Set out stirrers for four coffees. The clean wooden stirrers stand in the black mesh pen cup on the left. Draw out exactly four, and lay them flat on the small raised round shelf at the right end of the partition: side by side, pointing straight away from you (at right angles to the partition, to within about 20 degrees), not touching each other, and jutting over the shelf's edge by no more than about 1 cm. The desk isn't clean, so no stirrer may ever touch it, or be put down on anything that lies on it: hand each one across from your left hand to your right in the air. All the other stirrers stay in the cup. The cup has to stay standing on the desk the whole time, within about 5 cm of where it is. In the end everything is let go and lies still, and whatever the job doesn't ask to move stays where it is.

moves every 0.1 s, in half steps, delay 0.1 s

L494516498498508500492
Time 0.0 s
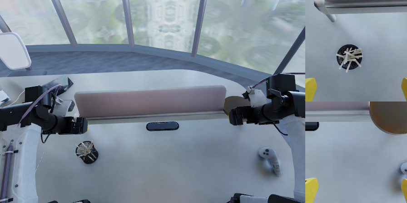C547 R587628343498587550600500504094 L411632337501589545600499501094

L490530495494514500492
L480544491494526502479
L477548489496538502483
L473558487498550502472
L475562487500558500479
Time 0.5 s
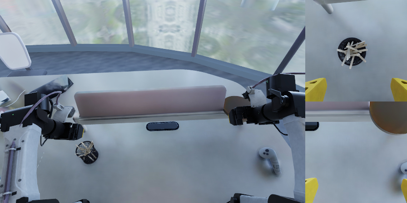C547 R587628343498587550600500504094 L407641335505592538600498493065

L475568489506560498470
L476572491508562496480
L480570497510554497481
L486562503514548497490
L493540510514534499494
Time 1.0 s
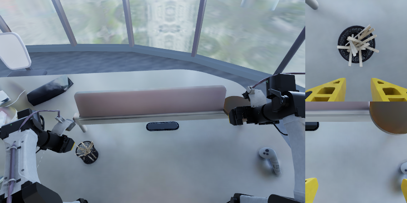C547 R587628343498587550600500504094 L400657332517593534593496464024

L499522512512522499500
L503506512510514499500
L502502506506508498500
L502500506506504498500
L502498506504504496500
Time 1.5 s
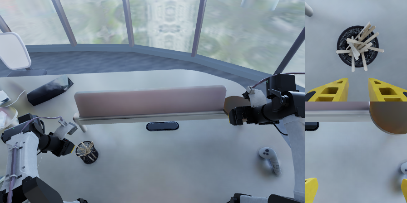C547 R587628343498587550600500504094 L399661332520591536589499454020

L502498504504502496500
L502498504504502496500
L502498504
L502496504
L502498504
L502496504504502496500
L502496504
L502496504
L502496504
L510498505502496506500
L516500505497488516500
L528510503493472528500
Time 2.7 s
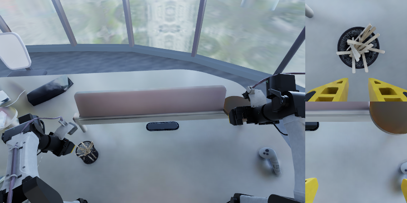C547 R587628343498587550600500504094 L400662333519591536589500454020

L532516502490458538500
L530524502498442544500
L520526501506428548500
L514528501520420547500
L506524506534414546500
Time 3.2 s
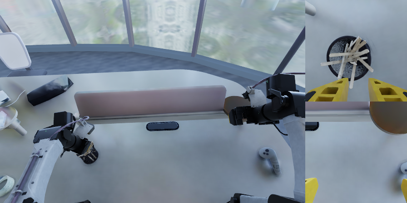C547 R587628343498587550600500504094 L412667336493593537593520468020

L478528507528426535500
L453530510521440525500
L447524511513460519500
L462522508505478514500
L470512504503486512500
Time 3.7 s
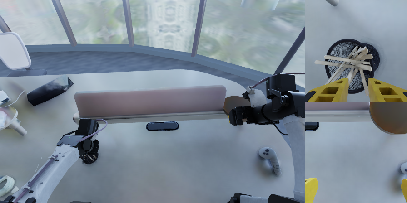C547 R587628343498587550600500504094 L412675339467585541593537499020

L476506503503490510500
L480502501504490508500
L482500499502492508500
L482498499502492508500
L484496499502492508500
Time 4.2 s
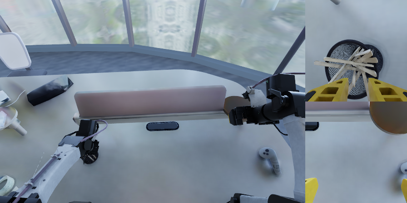C547 R587628343498587550600500504094 L411677340465584541593538501020

L484496499504492508500
L484496499504492508500
L484496499504492508500
L484494499504492506500
L484494499504492506500
L484494499504492506500
L486494501504492506500
L486494501504492506500
L488496499504494506500
L488496499502494506500
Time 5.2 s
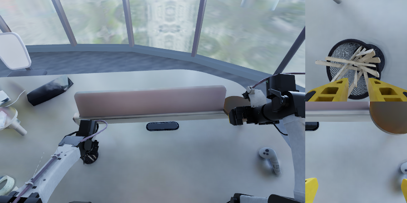C547 R587628343498587550600500504094 L411677340464584541592539502020

L488496499502494504500
L490496499502494504500
L490496499502494504500
L490496499502494504500
L490496499502494504500
L490496499502494504500
L490496499502494504500
L492496500502494504500
L492496500502496504500
L494496500
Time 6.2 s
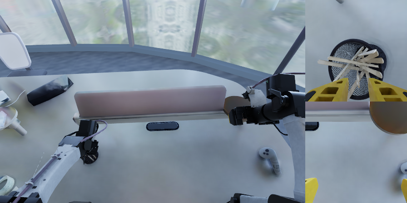C547 R587628343498587550600500504094 L410677340462583541592540504020

L496498500
L496498500
L496498500
L496498500
L496498500
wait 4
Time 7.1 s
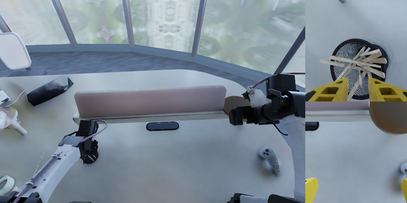C547 R587628343498587550600500504094 L409677340461583540591541504020

hold
hold
R498500500 L502496502502500500479
R498502500 L502492504502498500479
R498502500500498500500 L502488506504498500495
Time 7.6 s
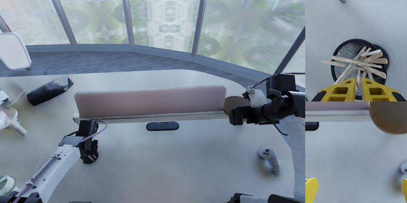C547 R587629343498587550600500504094 L409677340461583540591541505003

R498502500 L504484508
R496500500 L503480510
R496502500 L503476512506500502500
R482500497506490502500 L507464514506500502499
R468500496510482505500 L511454517508500502499
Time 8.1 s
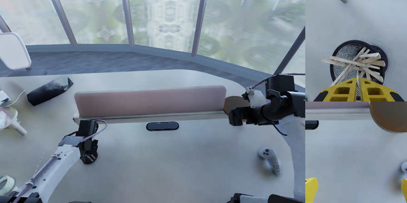C547 R587630342498588548600500504094 L409676340460582540591541506002

R440494491518470507489 L517436517508500500499
R421490488523460511489 L525424515506502500499
R405488483525450513485 L535398518508502498499
R397490481525446515490 L541378520510502499499
R393492479525442517487 L549366523510500499499
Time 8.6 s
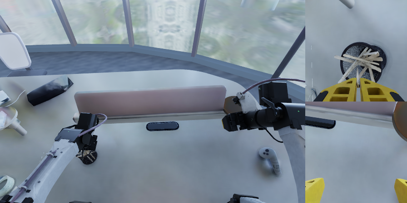C547 R575631341484582555597503524077 L411664340459582540590542506002

R393494477525442517491 L555364523508500498499
R395492473525440517487 L583378520515500479499
R395492471523440517490 L607394517520500459499
R396490467523438517487 L622434508523502433499
R396490465521438519491 L630470501524506413499
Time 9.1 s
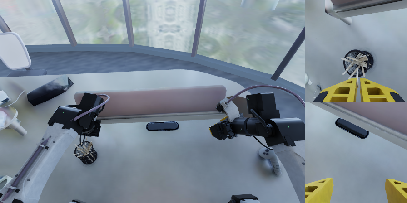C547 R556632338456571555581505558056 L424640343467583546594534507002

R398490463521438519487 L632488497519510401499
R400490461519438519490 L637490487511516394499
R398496463515438519487 L645492483501526394499
R397502469513440519491 L653494480491534395499
R401514475507450516491 L655492476481542397499
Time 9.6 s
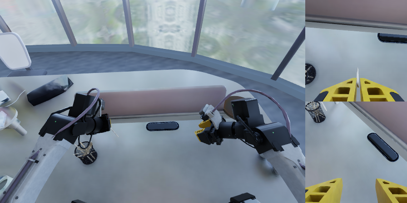C547 R536633333431559541553503585035 L447637346518578560597476503002

R409526479503460514495 L658488472475546399499
R423532486501474510500 L662484464469554402499
R434538493500484506500 L664484458461562406499
R446536499498492504500 L648502455462556428499
R458536506 L631516449467548446499
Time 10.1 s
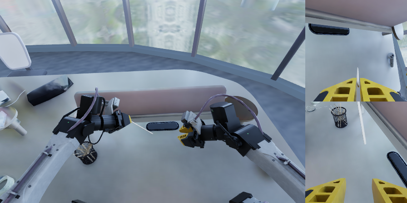C547 R519638331419552527532500595028 L473635347571555544566426486002

R472524509 L593518451476534467499
R480518509496504502500 L562518461481522481499
R490508505 L537510472487516489499
R494504504 L527504477490512492499
R496502502 L521502481492512494499
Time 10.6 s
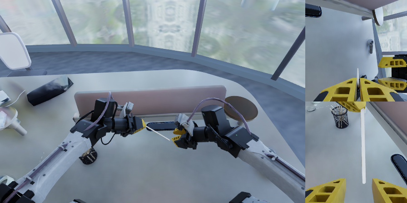C547 R514643332419552527531501595028 L486639344584546529551415487002

R496500502 L519500479494512494499
R496500502 L519500479496512496499
R496500502 L519500481496512496499
R496500502 L519498481496512496499
R496500502 L519498481496512496499
L519498481496512496499
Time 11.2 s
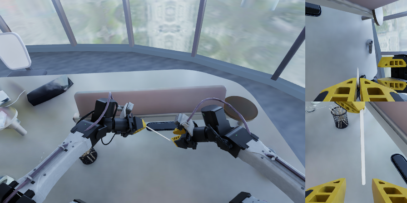C547 R514643333419551527532501595028 L486639343584546528551415488002

L519498481496512496499
L519498481496512496499
L515498485496510496499
L508498490498508496499
L504498494
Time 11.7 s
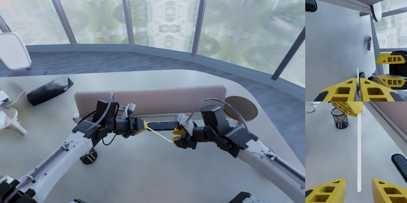C547 R514643333418551527532502595028 L488639342586545525549414487002

L502498496
hold
hold
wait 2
R486508501
R474518505500502500500
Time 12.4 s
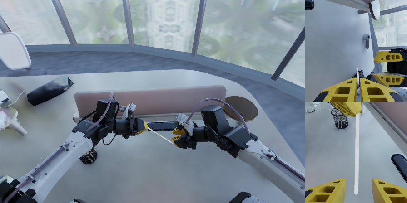C547 R514643333418551527532501595028 L488639341587544523548413487002

R464528508498504498492
R463534512496508498492
R469530512496508498493
R477526513494508498500
R485516511496506498500
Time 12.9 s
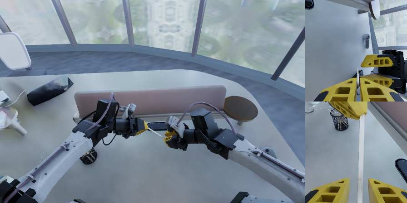C547 R506648334418551527532501595019 L488639341587544523548413487002

R492510508
R496502504
hold
hold
hold
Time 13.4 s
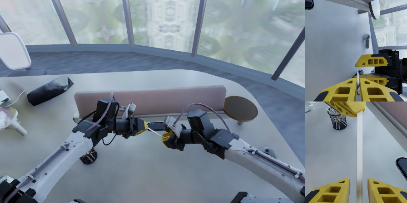C547 R504650335419552528534502594018 L488639341587544523548413486002

hold
R500500502500500500482
R500500502500500500482
hold
hold
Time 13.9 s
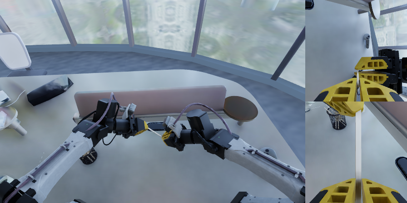C547 R504650335419552528534502594005 L488639341587544523548413486001

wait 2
R502496500 L500490500502500500521
R504494500502498502496 L498480500504500498521
R506492498 L496470500508500496514
R506490494 L496462500510500497500
R525498489 L484452499510502497500
R547504486504498502496 L472440501512502495500
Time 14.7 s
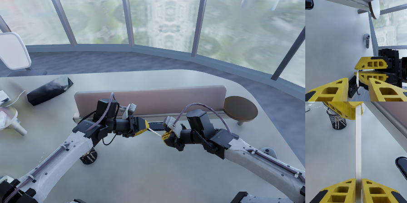C547 R504650335420552528534502594005 L488639341587544522548413486021

R590502507506514498496 L446440503516496499500
R619488526510528495496 L428446500520492503500
R640460547516540495496 L410480495521482515500
R649438556520546495496 L400510495523476525500
R657446556516550493496 L394524493522472531500
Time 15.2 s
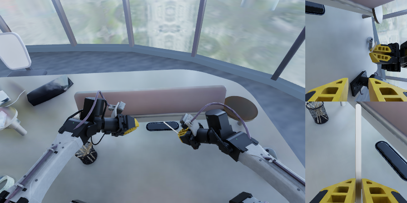C547 R526650341428554544552500586005 L476635341583547529552416486021

R660450552512550491496 L388536496520470537500
R660456552507550488496 L388530498520470539500
R662460550503550486496 L388526496520470539500
R662460548499548486496 L388526492516470541500
R664466544495548486496 L386528488512470543500
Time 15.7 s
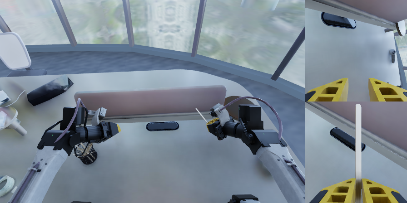C547 R560647351454560565581498559005 L455641339566558548570429490021

R666464539495544488496 L387528486508470544500
R668462535493542490496 L387528484506472544500
R669462531493538490496 L385512486506472546500
R669464529490536492496 L384496488506472546500
R663470532486532491496 L385504486498474546500
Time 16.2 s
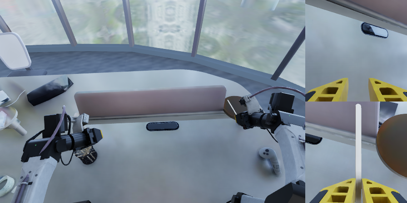C547 R595645359479570569596501529005 L434646336541570559585448504021

R656474538484528493496 L385510486490476544500
R621488554478524493496 L385518484482478541500
R593502567474522495496 L387522482478480539500
R564522579474520493496 L399534481476484535500
R550538589474520491496 L409542477476488531500
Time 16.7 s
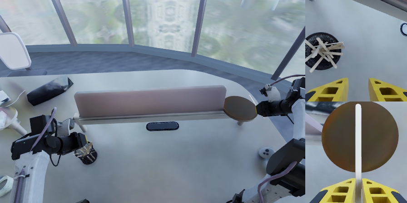C547 R622646370491581557599504510005 L414653332516583553592468522021

R527550569480514493496 L435540487483492523500
R518556549488512493496 L456542494487494517500
R513536527496510494496 L476534497491496512500
R507522516498506496496 L484526497493494510500
R502518504 L488514495496494508500
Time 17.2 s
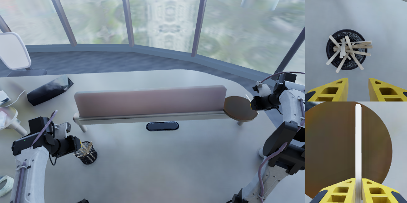C547 R626656383498587550600501503005 L406660332507588547594479527021

R500516502 L488508495496494506500
R500510500 L490504495498496504500
R500506498 L492502496498496504500
R500506498 L492502496498496504500
R500506500 L492502496
R500506498 L492502496498496504500
R500506500 L492502496498496504500
R498506500 L494502496
R500506498 L492502496
R500506498 L492502496498496504500
R498506498 L492502496498496504500
R500506498 L492502496
R500508500 L498508498493496510500
R500510502 L504514500487498517500
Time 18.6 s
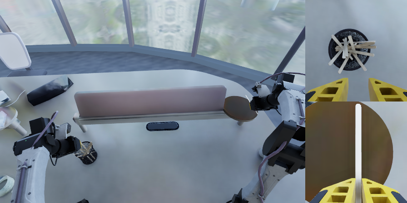C547 R626658383498587549600501503005 L405661332505589546594480527021

R500514504 L512526505480498531500
R500520506 L512532507476496543500
R498524508 L508536508475494557500
R498526508 L502536508477492567500
R498526508 L499530510482492577500
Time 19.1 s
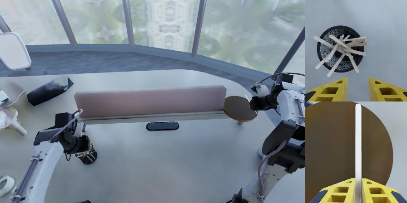C547 R627659385498587549600500503005 L413667334492594534598503517021

R500526508 L497524514490492586500
R500526508 L491520520500494588500
R500528506 L483516523508496588500
R498528506 L461512520511494569500
R498526506 L443506517512490547500
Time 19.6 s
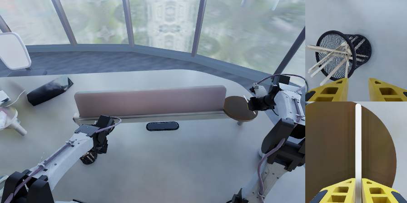C547 R627663387498587549600500503005 L419677338453584528588548506021

R498524506 L443498511510490531500
R500524506 L450500505505492522500
R500520504 L460502502501494516500
R498518502 L468502500501494514500
R498514500 L474496499501494512500
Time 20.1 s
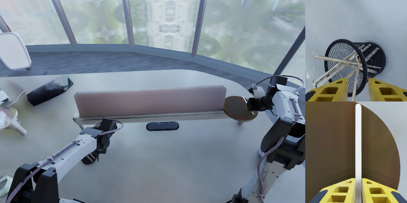C547 R627665388498587549600500503005 L414679341443576530582557510021

R498512500 L476494497501494512500
R498512498 L484494499502496508500
R498512498 L492498502502498506500
R498512498 L492498502502498506500
R498510498 L492498500502498506500
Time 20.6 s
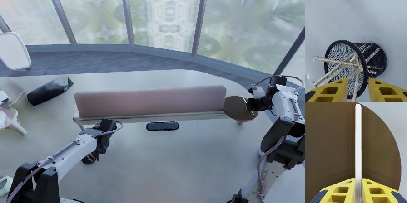C547 R627666389498587549600500503005 L414680341443576530581557509021

R498510498 L490496497502498506500
R498510500 L490496497502496506500
R498508500 L490496499502496506500
R498508500 L492494500502496506500
R500506498 L492494500502498506500
R500506498 L492494500502498506500
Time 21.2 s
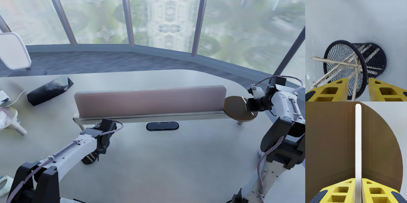C547 R627666389498587549600501503005 L414680341443576530581558509021

R500506498 L490494499502496506500
R500506498 L490494499502496506500
R500506498 L492494500502496506500
R500506498 L492492500502496506500
R500506498 L492492500502498506500
L490492499502498506500
L490492499502496506500
L492492500504496506500
L492492500504496506500
R500496502500502500514 L492488502504496506478
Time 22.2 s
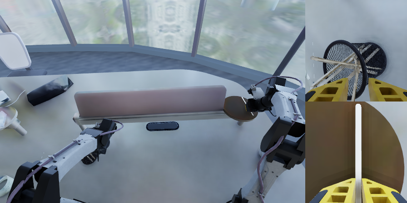C547 R627667388498588548600501502005 L414680341443576530581558509021

R500492504502502500512 L490486503504496506478
R498488506502500500508 L492484506506496506494
R498484506 L492480508506496504500
R498480508504498500500 L494478508508496504500
R497476510 L493474510508496504500
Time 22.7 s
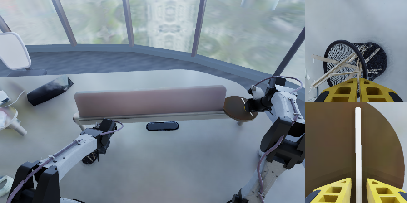C547 R627667388498588548600501502016 L414680341442576530581558509000

R497466510506498500500 L497464512510494505500
R497458510508498500500 L501456512510494505500
R504428498512496499500 L509440514512494505500
R509402482516494497500 L517432515512494505500
R499402444526486499500 L529412516514494505500
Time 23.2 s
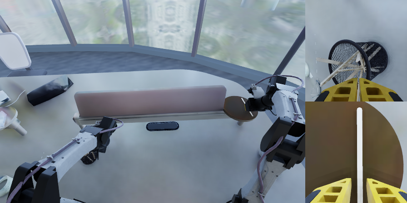C547 R626665388497588546600502502016 L415676341442577529581558508000

R491404403536480502500 L535398516516494505500
R460394378542472502500 L541384520518492503500
R428386382548466500500 L545378522520492503500
R378400414544458500500 L553376529524492501500
R343418434538452502500 L558376535530492498500
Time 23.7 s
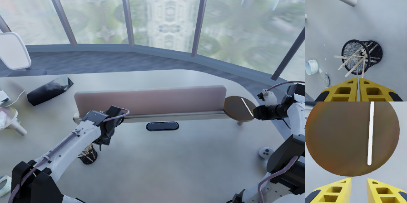C547 R621653368491580560599503512016 L425658342443577529581558505000

R335432446532454506500 L570396534529488475500
R330440449528456509500 L579414526526486455500
R336440448528458509505 L577436514524488431500
R341442444528456509505 L576450504520492417500
R343444438528454509500 L577474490506500414500
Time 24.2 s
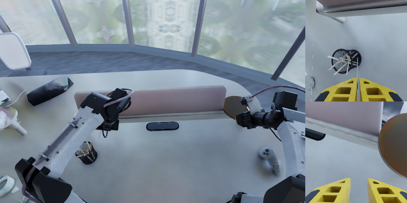C547 R589644357471569566592501540019 L440641347462584538592536514000

R345448434525452511500 L573484480500506412500
R347450430521448513500 L579482476496512412500
R349452428519444515500 L586486472490520411500
R352456424515442515500 L593484475488526411500
R354458420511440517500 L596480473488530411500
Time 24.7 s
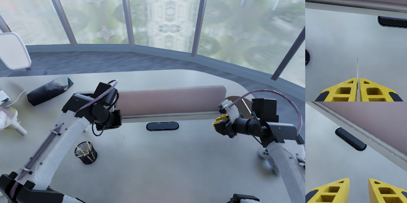C547 R557638345445559559572498569020 L455640347514591539598481508000

R356462421505438516506 L596472469486536413500
R358468425501438516506 L596464465486540413500
R369490445499450512500 L602464467486544413500
R379510468499464510500 L606468467482546413500
R409530485498482508500 L598480465484542427500
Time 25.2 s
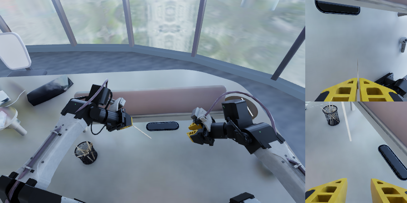C547 R527635333421553532537499593025 L473638345566571524574433492000

R436548497494496502500 L590498465483534443500
R464540504494504500500 L566508467484522465500
R478528505 L548510468483512479500
R492510504 L525506481487506489500
L513502487488502495500
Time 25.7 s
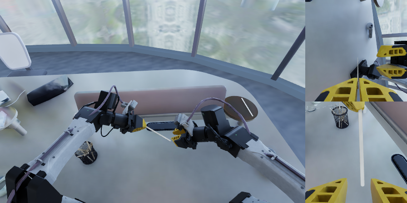C547 R514643333419552526531501595025 L487638342587549509550415483000

R500494498 L507498490492500498500
R500492498 L506498492492500498500
R500492498 L504500494494500498500
R500492496 L504500494494500498500
R500492496 L504500494
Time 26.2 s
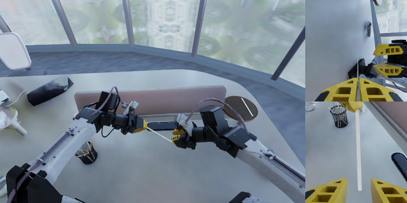C547 R514644333419552527533502594025 L488638342587548508549414484000

R500492496 L504500494
R500492496 L504500494
R500492496 L504500494
R502492498 L504500494
R502492498 L502498496
R502492498
R502492498
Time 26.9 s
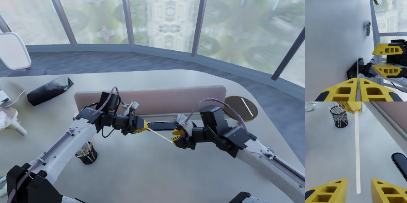C547 R514644333419552527533502594025 L488639341588548507548413486000

R502492498
R488498501504498502500
R476506505506496502500
R464518508504496500495
R461534512498498498495
R465538512496502496494
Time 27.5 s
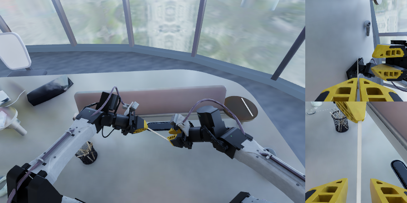C547 R509643334417549527530498595023 L488639341588547507548413487000

R473534513494502496500
R482524509
R488518509
R494512506
R498508504
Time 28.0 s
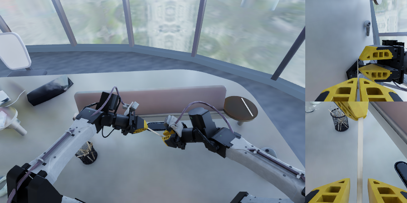C547 R505648335417550526530499595019 L488639341588547507548413487000

R498512504
R496518506496502498500
R496518504496502496500
R498518502496502496500
R498512502
R500510502
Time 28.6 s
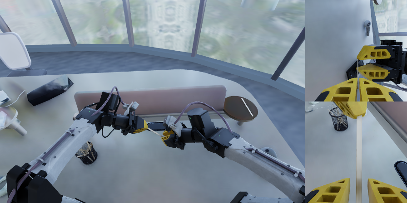C547 R504649335418550527531499595019 L488639341588547507548413487000

R500510502
R498510502
R500510502
R498508502
R498508502
R498508502
R498508502
R498508502
R500508502
R500504502
hold
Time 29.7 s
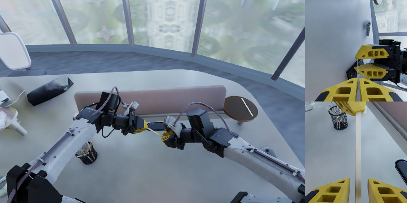C547 R504650336418551527531500595019 L488639341588547507548413487000

hold
R500502500498500500482
R500502500498500500482
hold
hold
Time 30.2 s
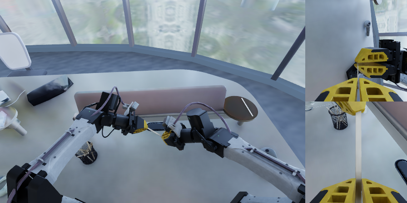C547 R504650336418551527531500595005 L488639341588547507548413487000

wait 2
L500492500502500500522
R502502500 L498486502504500498522
R504502500498500500496 L498480504506502496514
R506500498 L498474506506502496500
R524508495498500500496 L486466509508500496500
R545516490498502500496 L475458515510500497500
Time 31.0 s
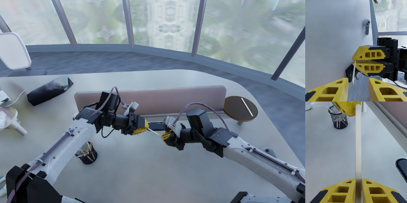C547 R504651336419552526531501595005 L488638340588547505547413487021

R588510510500518498496 L447458517520498501500
R619496530506532494496 L423456520532494506500
R638454549516540497496 L403492513541492518500
R647432558522546497496 L394522507547494526500
R653438558520550493496 L388538504550494535500
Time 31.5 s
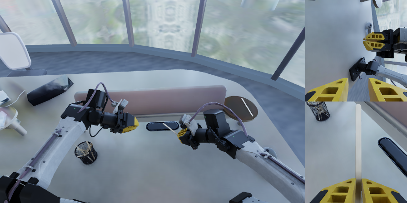C547 R525653341428556540551504586005 L476633340586549513551416483021

R655444556517550489496 L384550504546492540500
R659452554511550487496 L384548506546494546500
R661458554505550486496 L382544504546494548500
R662460550503550486496 L380542502541496552500
R662462548499548486496 L378544498535496554500
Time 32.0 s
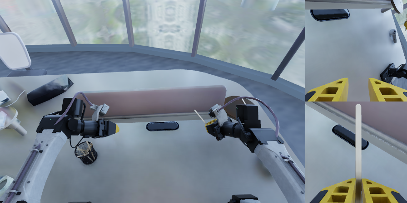C547 R559650352452562562580502560005 L454638338573560533569435467021

R664462540495546488496 L378544496529498556500
R668460539495544488496 L378544492523500557500
R668460535495540488496 L376536498519502559500
R669462531493538488496 L372526501517504559500
R658466538489534489496 L372528495511508559500
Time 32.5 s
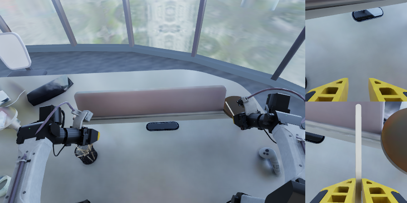C547 R593648359478572566596505527005 L432644336551573546585463463021

R650472546484532491496 L372528491505510556500
R613486566480524491496 L374534488497514554500
R580498578477520489496 L375538486493516552500
R552516589477516489496 L386548488490518544500
R537530596479516487496 L399558487486518537500
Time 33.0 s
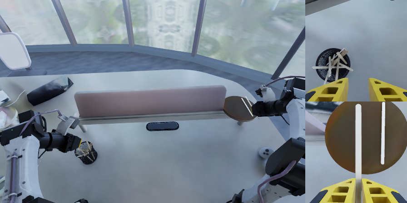C547 R618649371490583555599507508005 L411650332531584545591488460021

R522542575487512487496 L422558494489516527500
R515546553495508490496 L440556499491512520500
R512524531501506490496 L460548500491508514500
R509514518502502492496 L472544499492504508500
R504512508 L478532499494502506500
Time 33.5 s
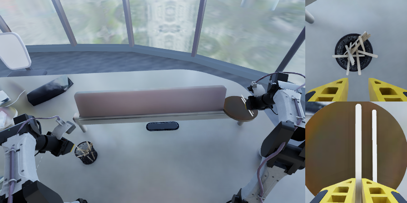C547 R621658384497587548600502502005 L401657332523589540588498453021

R502512504 L480526497494500504500
R500510502 L482522497494500504500
R500508502 L482520497494500504500
R500508502 L482520499494498504500
R500506502 L482520499494498504500
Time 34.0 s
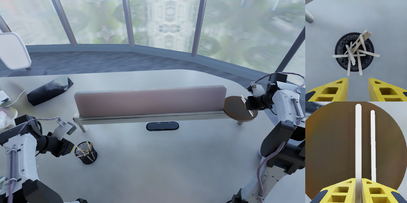C547 R621659384498587548600501502005 L400659332523589540588499452021

R500504504 L482520497494498504500
R500504504 L482520497492498502500
R500504502 L482520497494498502500
L482518497494498502500
L482518497494498502500
L482518497494498504500
L482518497494498504500
L482518497494498502500
L482518497494498502500
L482518497494498502500
L482518497494498502500
R498504502 L494520496497502514500
R500504504 L508524494501506524500
R500508504 L523534487508514542500
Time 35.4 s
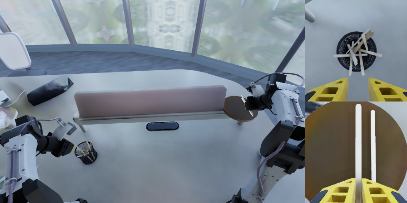C547 R621659385499588548600500502005 L400660332521589540588501452021

R500510506 L535536484513518557500
R498514508 L535546476519516563500
R498516508 L529554473523512563500
R498516508 L521560477527508559500
R500516506 L517560483531504556500
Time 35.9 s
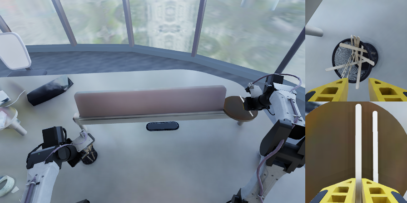C547 R621662387499587548600500503005 L411668331498583556569542441021

R500514508 L498562496518496539500
R500516508 L482560507503490524500
R500514506 L471548515495486514500
R500514504 L479542513494490508500
R500510504 L486528509496492504500
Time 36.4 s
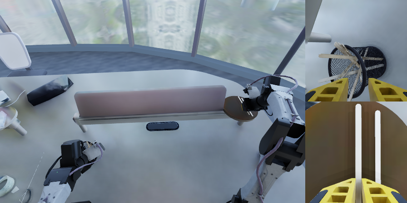C547 R621665388499588548600500503005 L413678333485573567557561445021

R498506504 L488520507498494504500
L488514503498494504500
L488512499498494504500
L492502500500496502500
L496494500504498500500
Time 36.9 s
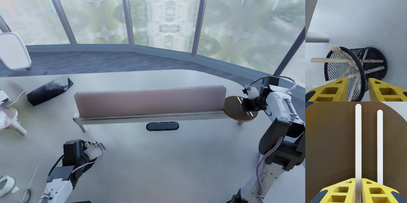C547 R620666389499588548600500503005 L413681334485573566557561445021

L498494500
L496498500
L496502500
L496504500
L496504500
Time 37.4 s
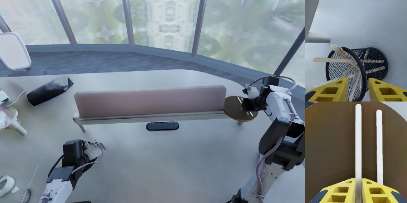C547 R620666389499588548600500502005 L413680334485573567557562446021

L496504500
L496504500
L496504500
L496504500
L496502500
L496502500
hold
R502496500500500502514 L498496502500498500479
R502492502502500500512 L498492502500498502479
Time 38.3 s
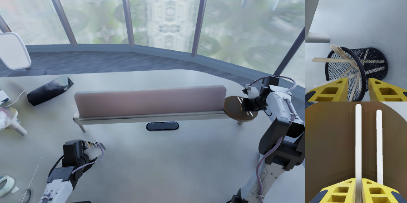C547 R620666389499588548600500502006 L413680334485573567557562446013

R502488504502500500508 L498488504502498502494
R504482504 L496484506
R504478504 L496480508504496500500
R504474506506500498500 L495476510506496500500
R506464508506500498500 L498464508506496502500
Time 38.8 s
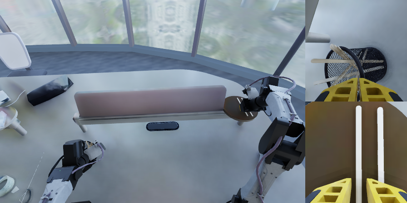C547 R620667389498588547600501502016 L413680334485573567557562446000

R506454508508500498500 L502454504506496502500
R508426498512498499500 L508440498506496502500
R509404488516494499500 L512426495510496501500
R497406448526486501500 L519404485510496501500
R491406409534480504500 L525386477510494501500
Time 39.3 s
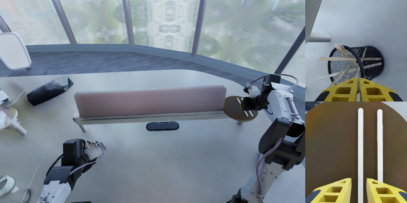C547 R620663387497588547600502503016 L415675331485574565557560444000

R462398380542472504500 L529370475512494501500
R436390383548466500500 L527364473514492501500
R387402406544456502500 L537360484512490499500
R354418424538452504500 L544362494508488496500
R343434440532452508500 L569382514504482470500
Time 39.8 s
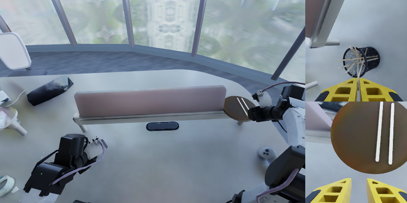C547 R611650365487577563598502517016 L425652324488574566554561442000

R337442446528454509500 L587406522499478444500
R343444444528454509505 L591434531494474424500
R345444440528454509505 L592452533489474409500
R349446436525452511500 L599466529479480405500
R349448432523448511500 L603470529473482402500
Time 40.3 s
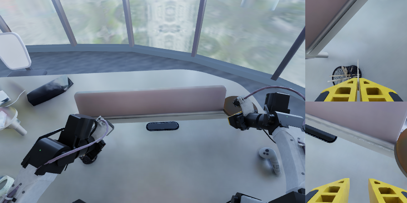C547 R580642354465566566588500547020 L441639330507578562577535447000

R353452428521446513500 L605470525467486404500
R356454425519444515500 L605472521461490406500
R360456421515442517500 L605464517457494408500
R362456419511440517500 L605462515451496409500
R362464423505438516506 L601460515444500413500
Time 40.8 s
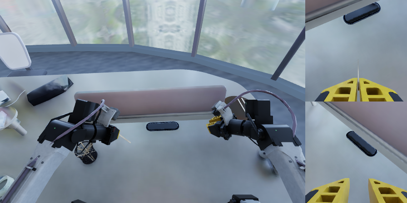C547 R550636342438557554564498576020 L459639336545578544586477454000

R364472427501438514506 L597458513440502417500
R375494448499452512500 L603458513438506421500
R385512470499466510500 L608460511436508423500
R413530486498484508500 L600476505445508437500
R438548497494496502500 L590494497452508452500
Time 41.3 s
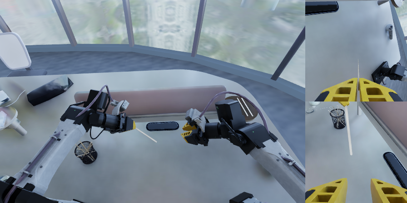C547 R521636332419551528532499595025 L477638342578560519563427474000

R464542504494504500500 L569500485466508468500
R478528505496506498500 L547512480473506483500
R490512501496506500500 L527508485482504491500
L517504489490504493500
R502496500 L510502493492504496500
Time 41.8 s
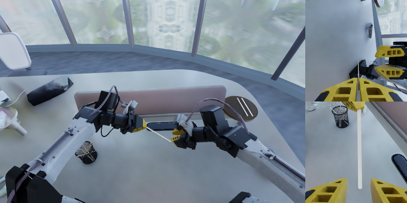C547 R514643333419552526532501595025 L487638342587549509550415485000

R502494498 L508502492494504496500
R502494498 L508500492496504496500
R502494496 L508500492496504498500
R502492496 L508500492496504498500
R502494498 L508498492496504498500
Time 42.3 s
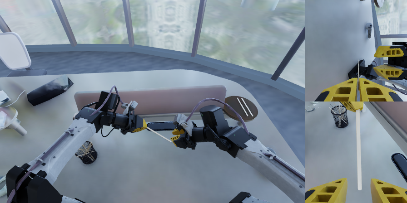C547 R514644333419552527532502595025 L487639342587549509549414486000

R500492498 L508498492496504498500
R502492496 L508498492498504498500
R502492496 L508498492498504498500
R502492496 L508498494498504498500
R500492496 L506498494
R502492496 L506498494
R488500501504498502500 L508498494
R472508507506496504500 L506498494
R459520510504496504495 L508498494498504498500
R457530512498498502495 L508498492498506498500
R463526510498500500494 L504500496498502498500
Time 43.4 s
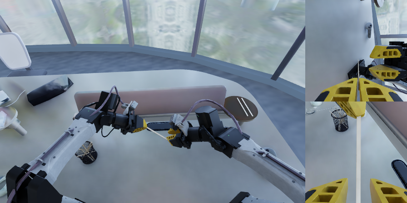C547 R508645335417549527530499595023 L487639342587549509549414487000

R472520509 L500500500500500500500
R482512505
R490508503
R496502500
hold
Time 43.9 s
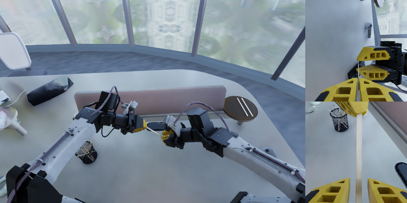C547 R503649336417549526530500595019 L487639342587549509549414487000

R498502500498502500500
R498508502
R498506502
R500504500
hold
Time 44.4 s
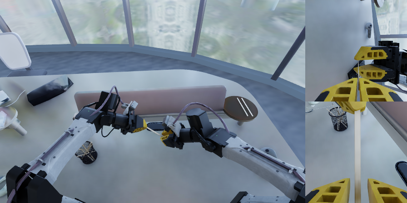C547 R503650337417550526531501595019 L487639342587549509549414487000

hold
hold
R500498498500500500482
R498498498500500500482
hold
hold
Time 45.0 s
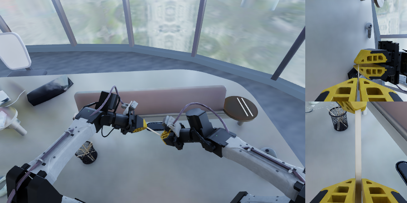C547 R503651337417550526531501595005 L487639342587549509549414487000

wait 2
R502498500 L498494502502500500522
R502500500 L498488504504500500522
R504500498498498500496 L498482504506500498514
R506500498 L500476508510502499500
R524508495 L488466509510502499500
R542516492500500500496 L477458511512502497500
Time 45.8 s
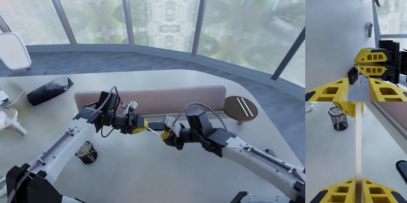C547 R503651337418551526531501595005 L487638342587549508550414488021

R586510508502514496496 L451456514518498499500
R617492526506528494496 L429458510524496503500
R638472541510538495496 L408488505529494514500
R646472545510544493496 L394510499537492522500
R652458550512548491496 L388518496543490530500
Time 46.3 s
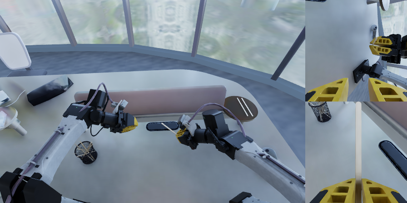C547 R523653341427555540549502587005 L474637342584553514555417487021

R654444552514550491496 L386528492540490534500
R656448552511550489496 L386528494538490538500
R657448554507550486496 L386528492536492540500
R660454546503550486496 L386526490532492542500
R662458542499550486496 L384526488528494543500
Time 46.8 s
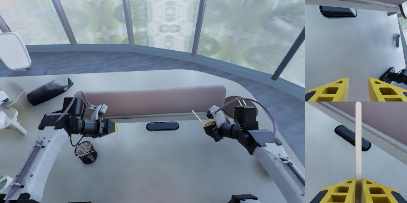C547 R556650351451561562579500562005 L452641340570564533571433479021

R662462538495546488496 L385526486524494543500
R662462534493544490496 L387528484520496545500
R665460532491542490496 L384520488516498545500
R663460528491540490496 L380510494514500547500
R654466540484536493496 L380512492510502545500
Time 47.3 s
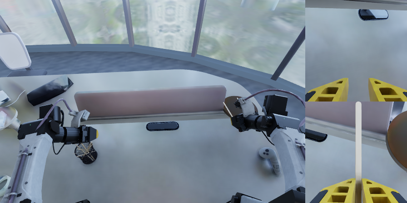C547 R590647357478571567596502529005 L429646337550574544586453480021

R644474549480536495496 L382514490508504544500
R602490573476526495496 L385520482500506540500
R568504588474522493496 L387520480496508538500
R543522596476518493496 L393528485494510534500
R529536600480518491496 L403536487494512532500
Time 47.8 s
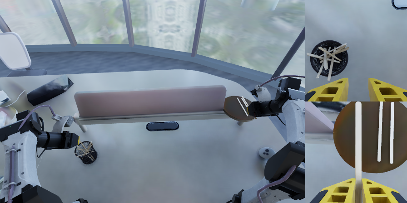C547 R612648370492584554599504509005 L408652333533584543594472482021

R520546575488514491496 L434542491495512522500
R515548551494510494496 L460546494495510516500
R512528531500508496496 L482540497497506510500
R509520518 L492534498
R503516510 L494520500
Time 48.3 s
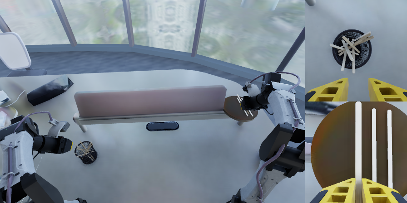C547 R614657384498587549600501503005 L399659332527588538596480478021

R504514504 L494510500
R502512502 L494506500
R502510502 L494506500
R502508502 L494506502
R502508502 L496506502
R502508502 L494506502
R502508502 L494506500
R502508502 L494506500
R502506502 L496506500
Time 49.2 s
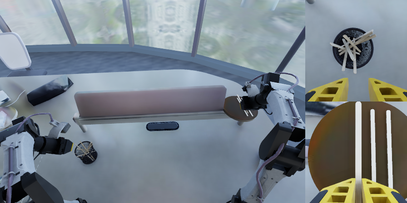C547 R615659384499588548600501501005 L398661332527589538596480478021

L496506500
L496506500
L494504502
L494504502
L496504500
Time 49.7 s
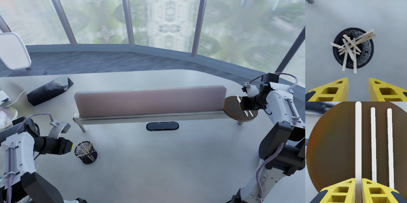C547 R615659384498588547600501501005 L398661332526589538596481478021

L496504500
R502500502 L485498517500488494500
R500504502 L472492533503476488500
R500508506502498498496 L459508550493458476500
R500514506 L453520560490444465500
R498524504 L453538566484432459500
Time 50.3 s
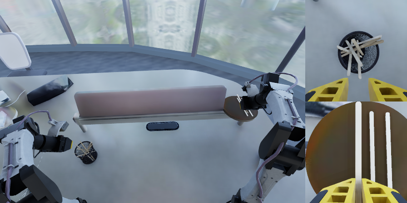C547 R615659386499587549600500501005 L395664336528588537596474489021

R496530504 L453546566480426455500
R496532506 L483550549482444463500
R496532506 L510556531485464471500
R494528506498498500496 L523542517491480482500
R494524504 L527538511493488486500
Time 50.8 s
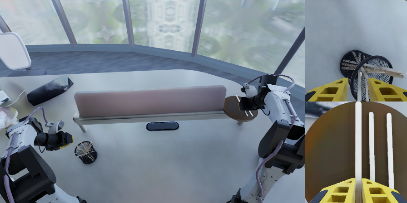C547 R616663388499587550600500502005 L389675345533587537587457523021

R492522500 L519526513497492490500
R494520500 L515520511498494492500
R494516498 L514512509498496492500
R494512498 L516506507499498490500
R494510498 L508504502498500496500
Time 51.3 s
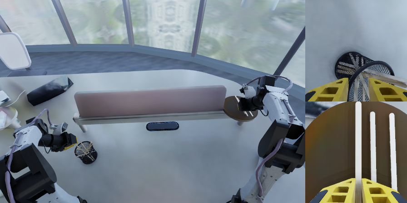C547 R616665389499587550600500502005 L392679346534587536585456527021

R494510498 L500504500498500500500
R494510498 L500504500
R494510498 L500504500
R494510498 L500504500
R496510496 L500504500
R498508496 L500504500
L500504500
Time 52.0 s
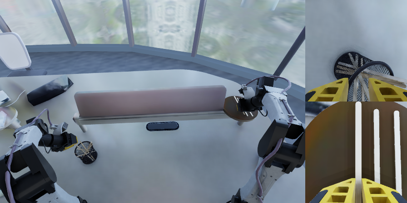C547 R615666388498587549600500503005 L392679346534587536585455527021

hold
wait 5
L502504500
L504506500
L504506500
L502506500
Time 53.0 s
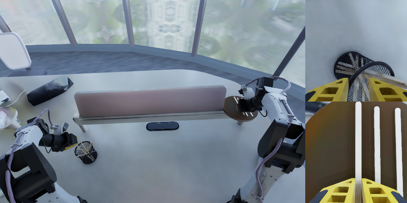C547 R615666388499587549600500502005 L392680346534587535585456527021

L502506498
L500506498
L500504498
hold
hold
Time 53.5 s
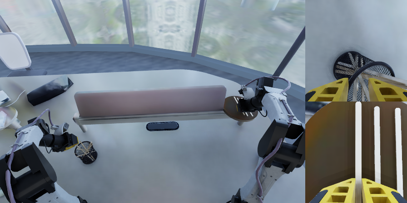C547 R615666388499587549600500502005 L393680346534587535585455527021

hold
hold
hold
hold
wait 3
R502494502502500500514 L498498502502500500479
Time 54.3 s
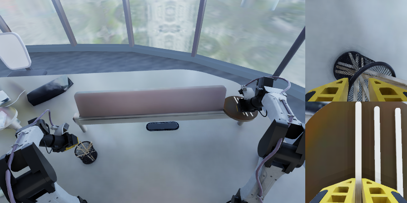C547 R615666388499587549600500502005 L393681346534587535585456527021

R502490504502500500512 L496494502502500500479
R502486504502500500508 L494492504502500500494
R502482506 L492490506
R504478506504500498500 L492488506
R504474508506500498500 L490486507504500500500
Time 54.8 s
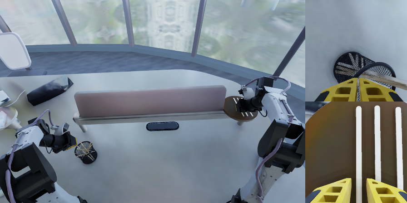C547 R615667388499588548600500503016 L393681346534587535585456527000

R505466510506500498500 L483476511
R505458512508500498500 L479466515
R508432504512498499500 L471450519
R510416497514496499500 L467442520506498502500
R500418458520488501500 L457422524506500504500
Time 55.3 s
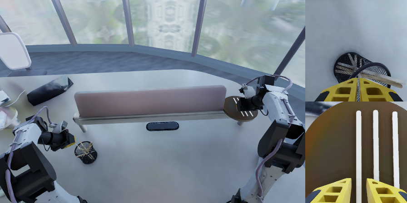C547 R615664388498588548600500503016 L391677348534587535585455528000

R492420423526482505500 L451408526506500504500
R477416393532478506500 L444400531508502504500
R463414392538472506500 L444400529510502505500
R421426408538464506500 L462396538512502509500
R390436422536458506500 L480388545515502511500
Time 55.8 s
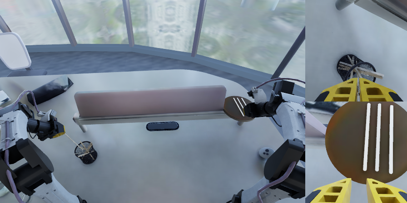C547 R611651370493580560599500512016 L383659352534587535585455529000

R369448437530456508500 L524372547527502511500
R363456447524456509500 L562364547536500510500
R360460453521454511500 L613408520526498495500
R364462451519454511500 L642436495523496485500
R365464447519454511505 L664456474521498475500
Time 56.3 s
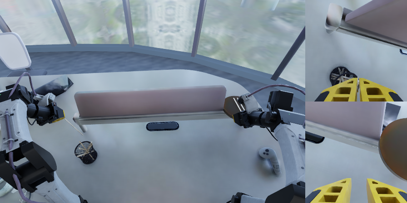C547 R587643357474568568593498538016 L391641361529583547588457522000

R367464443517452511505 L668468472520500471500
R369464439517450513505 L668468470520502467500
R371464437515450513500 L668468466520506465500
R373468435511448515500 L666468460516510463500
R375468434509446514500 L664470458512514461500
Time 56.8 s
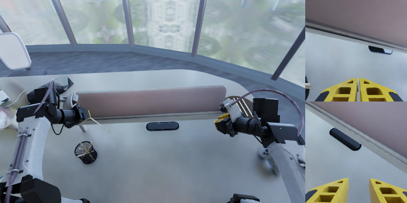C547 R560637346449559563576496565022 L425637357542570558583444508000

R377476436503444514500 L661474454508518456500
R377480436499442514500 L657478452504522456500
R379484440495446514500 L655480446496524454500
R381486446495448514500 L653480444490528453500
R392506466495462512500 L647490447484526457500
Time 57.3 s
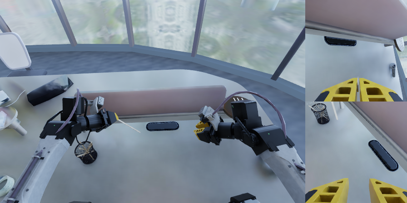C547 R534634334426554539545497589022 L459634350566551555567426488000

R403524485493476510500 L643502451482526463500
R426546496490490505500 L614516460481518473500
R446560507486500499500 L588528468483510483500
R467550510486506497500 L553532485484502491500
R477536511488506497500 L532528494490496495500
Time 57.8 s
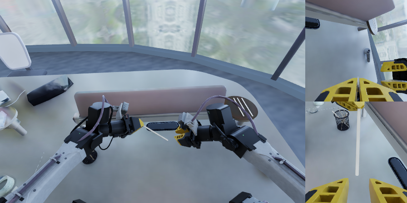C547 R516639331417550527529497596022 L485635342583539539548414482001

R490522509492506500500 L512516503494494500500
R496514506494504500500 L504508502
R500510502494504500500 L500502504
R498506502494502500500
R498504502
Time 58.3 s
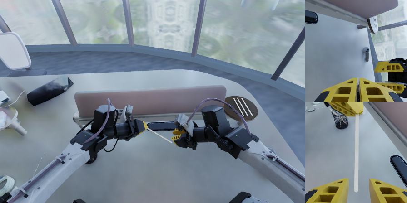C547 R514642332418551527531499595022 L488638342583539539547413486000

R498504502
hold
R498504502
R498504502
R498504502
hold
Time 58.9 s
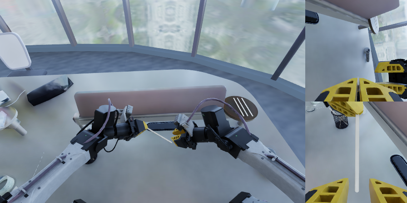C547 R514643332419551527532500595022 L488639342583540539548413487000

hold
L500496500
L500496500
L500496500
R486506501 L500496500
R472516505 L500496500
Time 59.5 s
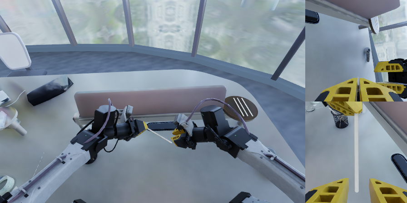C547 R514643333419552527532501595022 L488639342583540539548413487000

R461528510 L500496500
R459542512498502500500 L500496500
R467544512496504498495 L500496500
R475540511494504496495 L500496500
R486528507496504496500 L500496500
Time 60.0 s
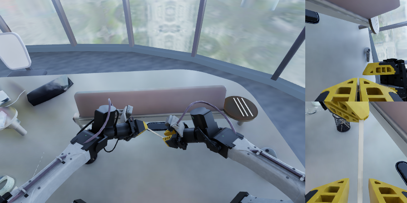C547 R505647334417550525530501595019 L488639342583540539548413487001

R492520508 L500496500
R496512504 L500496500
R500510504 L500496500
R502510502 L500496500
R502508502 L500496500
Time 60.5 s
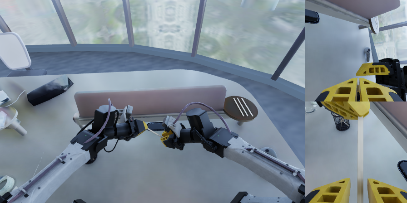C547 R503649335418551525530502595018 L488639342583540539548413487001

R502508502 L500496500
R502510502 L500496500
R502510502 L500496500
R502510502
R502510502
R502510502
R502508502
R502506500
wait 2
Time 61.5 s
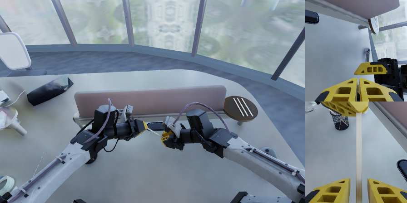C547 R503650335418551526531502595018 L488638342583540539548413487001

R500502500500500500482
R500502500500500500482
hold
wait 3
R502498498 L500490500504500498522
R504496498502500502496 L498480500506502496522
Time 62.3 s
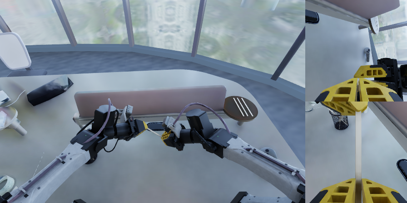C547 R503650335418551526531502595005 L488638342583540539548413487004

R506494496 L496470500508502496514
R508490496 L496464500510502497500
R528492493 L484464499508502496500
R549502490504502502496 L474458497510502497500
R592502509504518498496 L452454498512500501500
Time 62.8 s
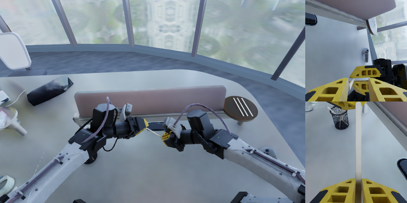C547 R505651335418551527532502595005 L487635342583539540548413485021

R623492530506532494496 L436462497512498505500
R644456549514544495496 L420480502517488517500
R651432558520550495496 L412494506521480525500
R659438556516554491496 L406498505524476533500
R663442554513558489496 L401500509524474537500
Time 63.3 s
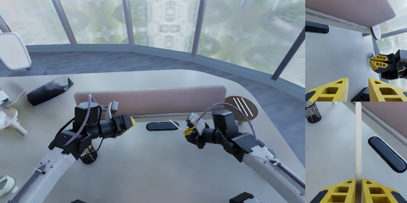C547 R532651342432555548558500582005 L473630340576542549555418484021

R668448553507558486496 L399502509522474541500
R670454551503558486496 L397504509518474543500
R670454547499556486496 L396504507516474545500
R670458543495554486496 L396504507512474547500
R672458537491552488496 L396510507506476548505
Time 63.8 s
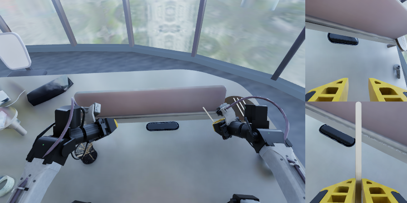C547 R567648352462563567587499549005 L454630339554554564576436490021

R675456531489550489496 L395516509499478550505
R668460541484546491496 L396518505495478550500
R660464552480544495496 L396518501491480550500
R614482580474534495496 L394520497486482547500
R575496598470526492496 L394520495482482547500
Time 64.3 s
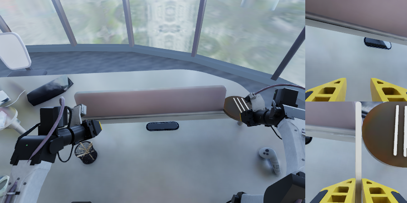C547 R601645361487576563599503517005 L435632337527568568591460504025

R545518608472522493496 L394520493476486547500
R528532614479522489496 L394518489474488547500
R520544585486518491496 L404518489472490541500
R515548557492514494496 L414518490472492537500
R514528535500510494496 L432518493477496527500
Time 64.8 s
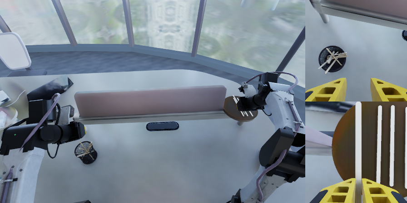C547 R607656381495588548600503506005 L417634334501582557597486518025

R511514525502506496496 L446516493481496521500
R505506510 L464514496487498513500
R504508504 L476512499492498508500
R502502502 L484512499494498504500
L488510501494498502500
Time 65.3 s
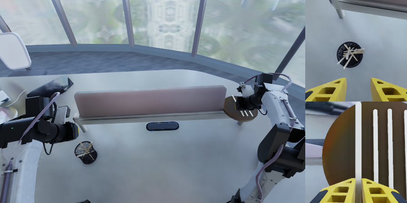C547 R609659385498588548600501503005 L410635333492586550598498519025

L488510501494498502500
L488512501494498502500
L488512501494498502500
L488512499494496502500
L488512499494496502500
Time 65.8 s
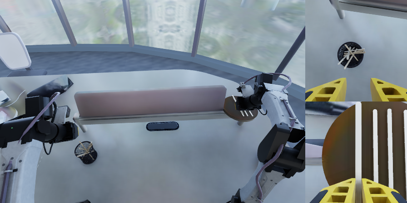C547 R609659385498588548600501502005 L410634333492586550598498519025

L490512499494496500500
L490512501494496500500
L490512501494496500500
L490512501494496500500
L490512501494496500500
R502504506 L490512501
R501510510 L492510502
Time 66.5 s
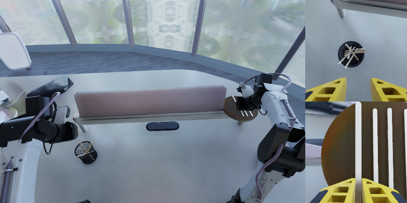C547 R609660385498588548600501502005 L410635333492587549598499519025

R501518516 L492508500
R499524516 L492508500
R499528514 L492508500
R499530510 L492508500
R500530504 L492508500
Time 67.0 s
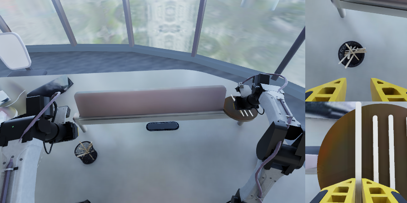C547 R609662389498587550600500503005 L409635333491587549598499520025

R498528500 L494508500
R496522496 L498506500
R496518494 L498504500
R498516494 L500504500
R498514494
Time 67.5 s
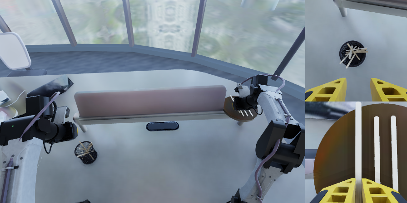C547 R609664390498587549600501503005 L409635333491587548598499521025

R498512494
R498512494
R498512494
R498512494
R498512494
R500512494
R500508496
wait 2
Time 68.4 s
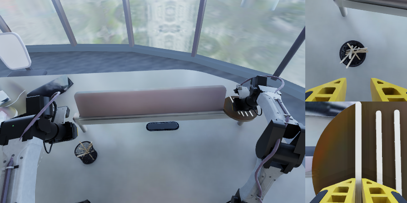C547 R609666389498588548600501502005 L409636333491587548598499521025

hold
R500496500502500500514
R500492502504500500512
R498488504504500500509
R498482504
R498480504504498500500
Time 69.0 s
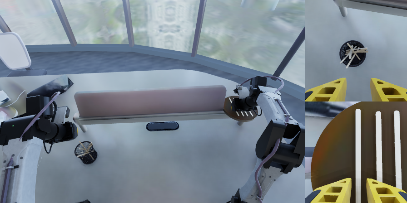C547 R609666389498587549600501502016 L409636333491587548598499521025

R498476506
R498466506506498500500
R498458508508498500500
R506432504512498499500
R514412501514498497500
R521416475512498499500
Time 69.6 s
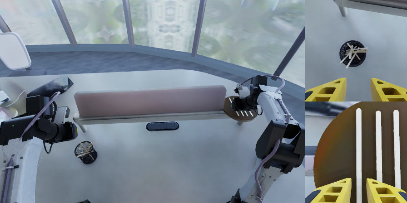C547 R608664388498588548600501502016 L409636333491587548598499521025

R524424453512496501500
R531418438514496501500
R532408432520496499500
R523414439520494499500
R517426445518494499500
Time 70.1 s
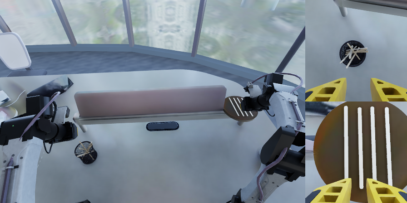C547 R615654380499586551600501500016 L409636333491587548598499521025

R508446460514494501500
R504458468510494501500
R499466478508494500500
R495470484508496500500
R495470486508496500500
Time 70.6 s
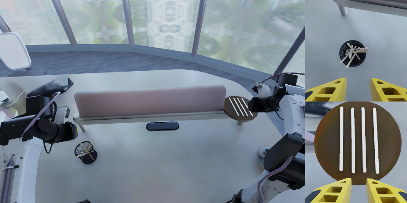C547 R618649375499584554600501501016 L409636333491587548598499521025

R495470486508496500500
R495468488508496500500
R495468488508496500500
R495468488508496500500
R495468488508496498500
R497468488508496498500
R497468488508498498500
R497468488508498500500
R497468488508498500500
R497468488508498498500
R497468488508498498500
R497468488508498500500
R497468488508498500500
R497468488508498498500
R497468488508498498500
R497468488508498498500
R497468488508498500500
R497468488508498500500
R497472488506498500500
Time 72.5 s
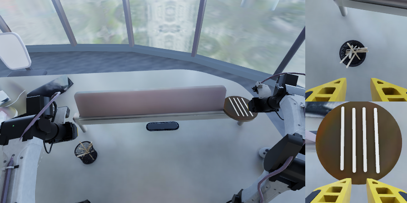C547 R618648374498583555600501501016 L409636333491588547598499521025

R497480490
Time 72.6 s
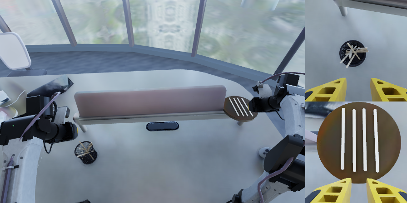C547 R617648374498583555600501501016 L409636333491588547598499521025

done
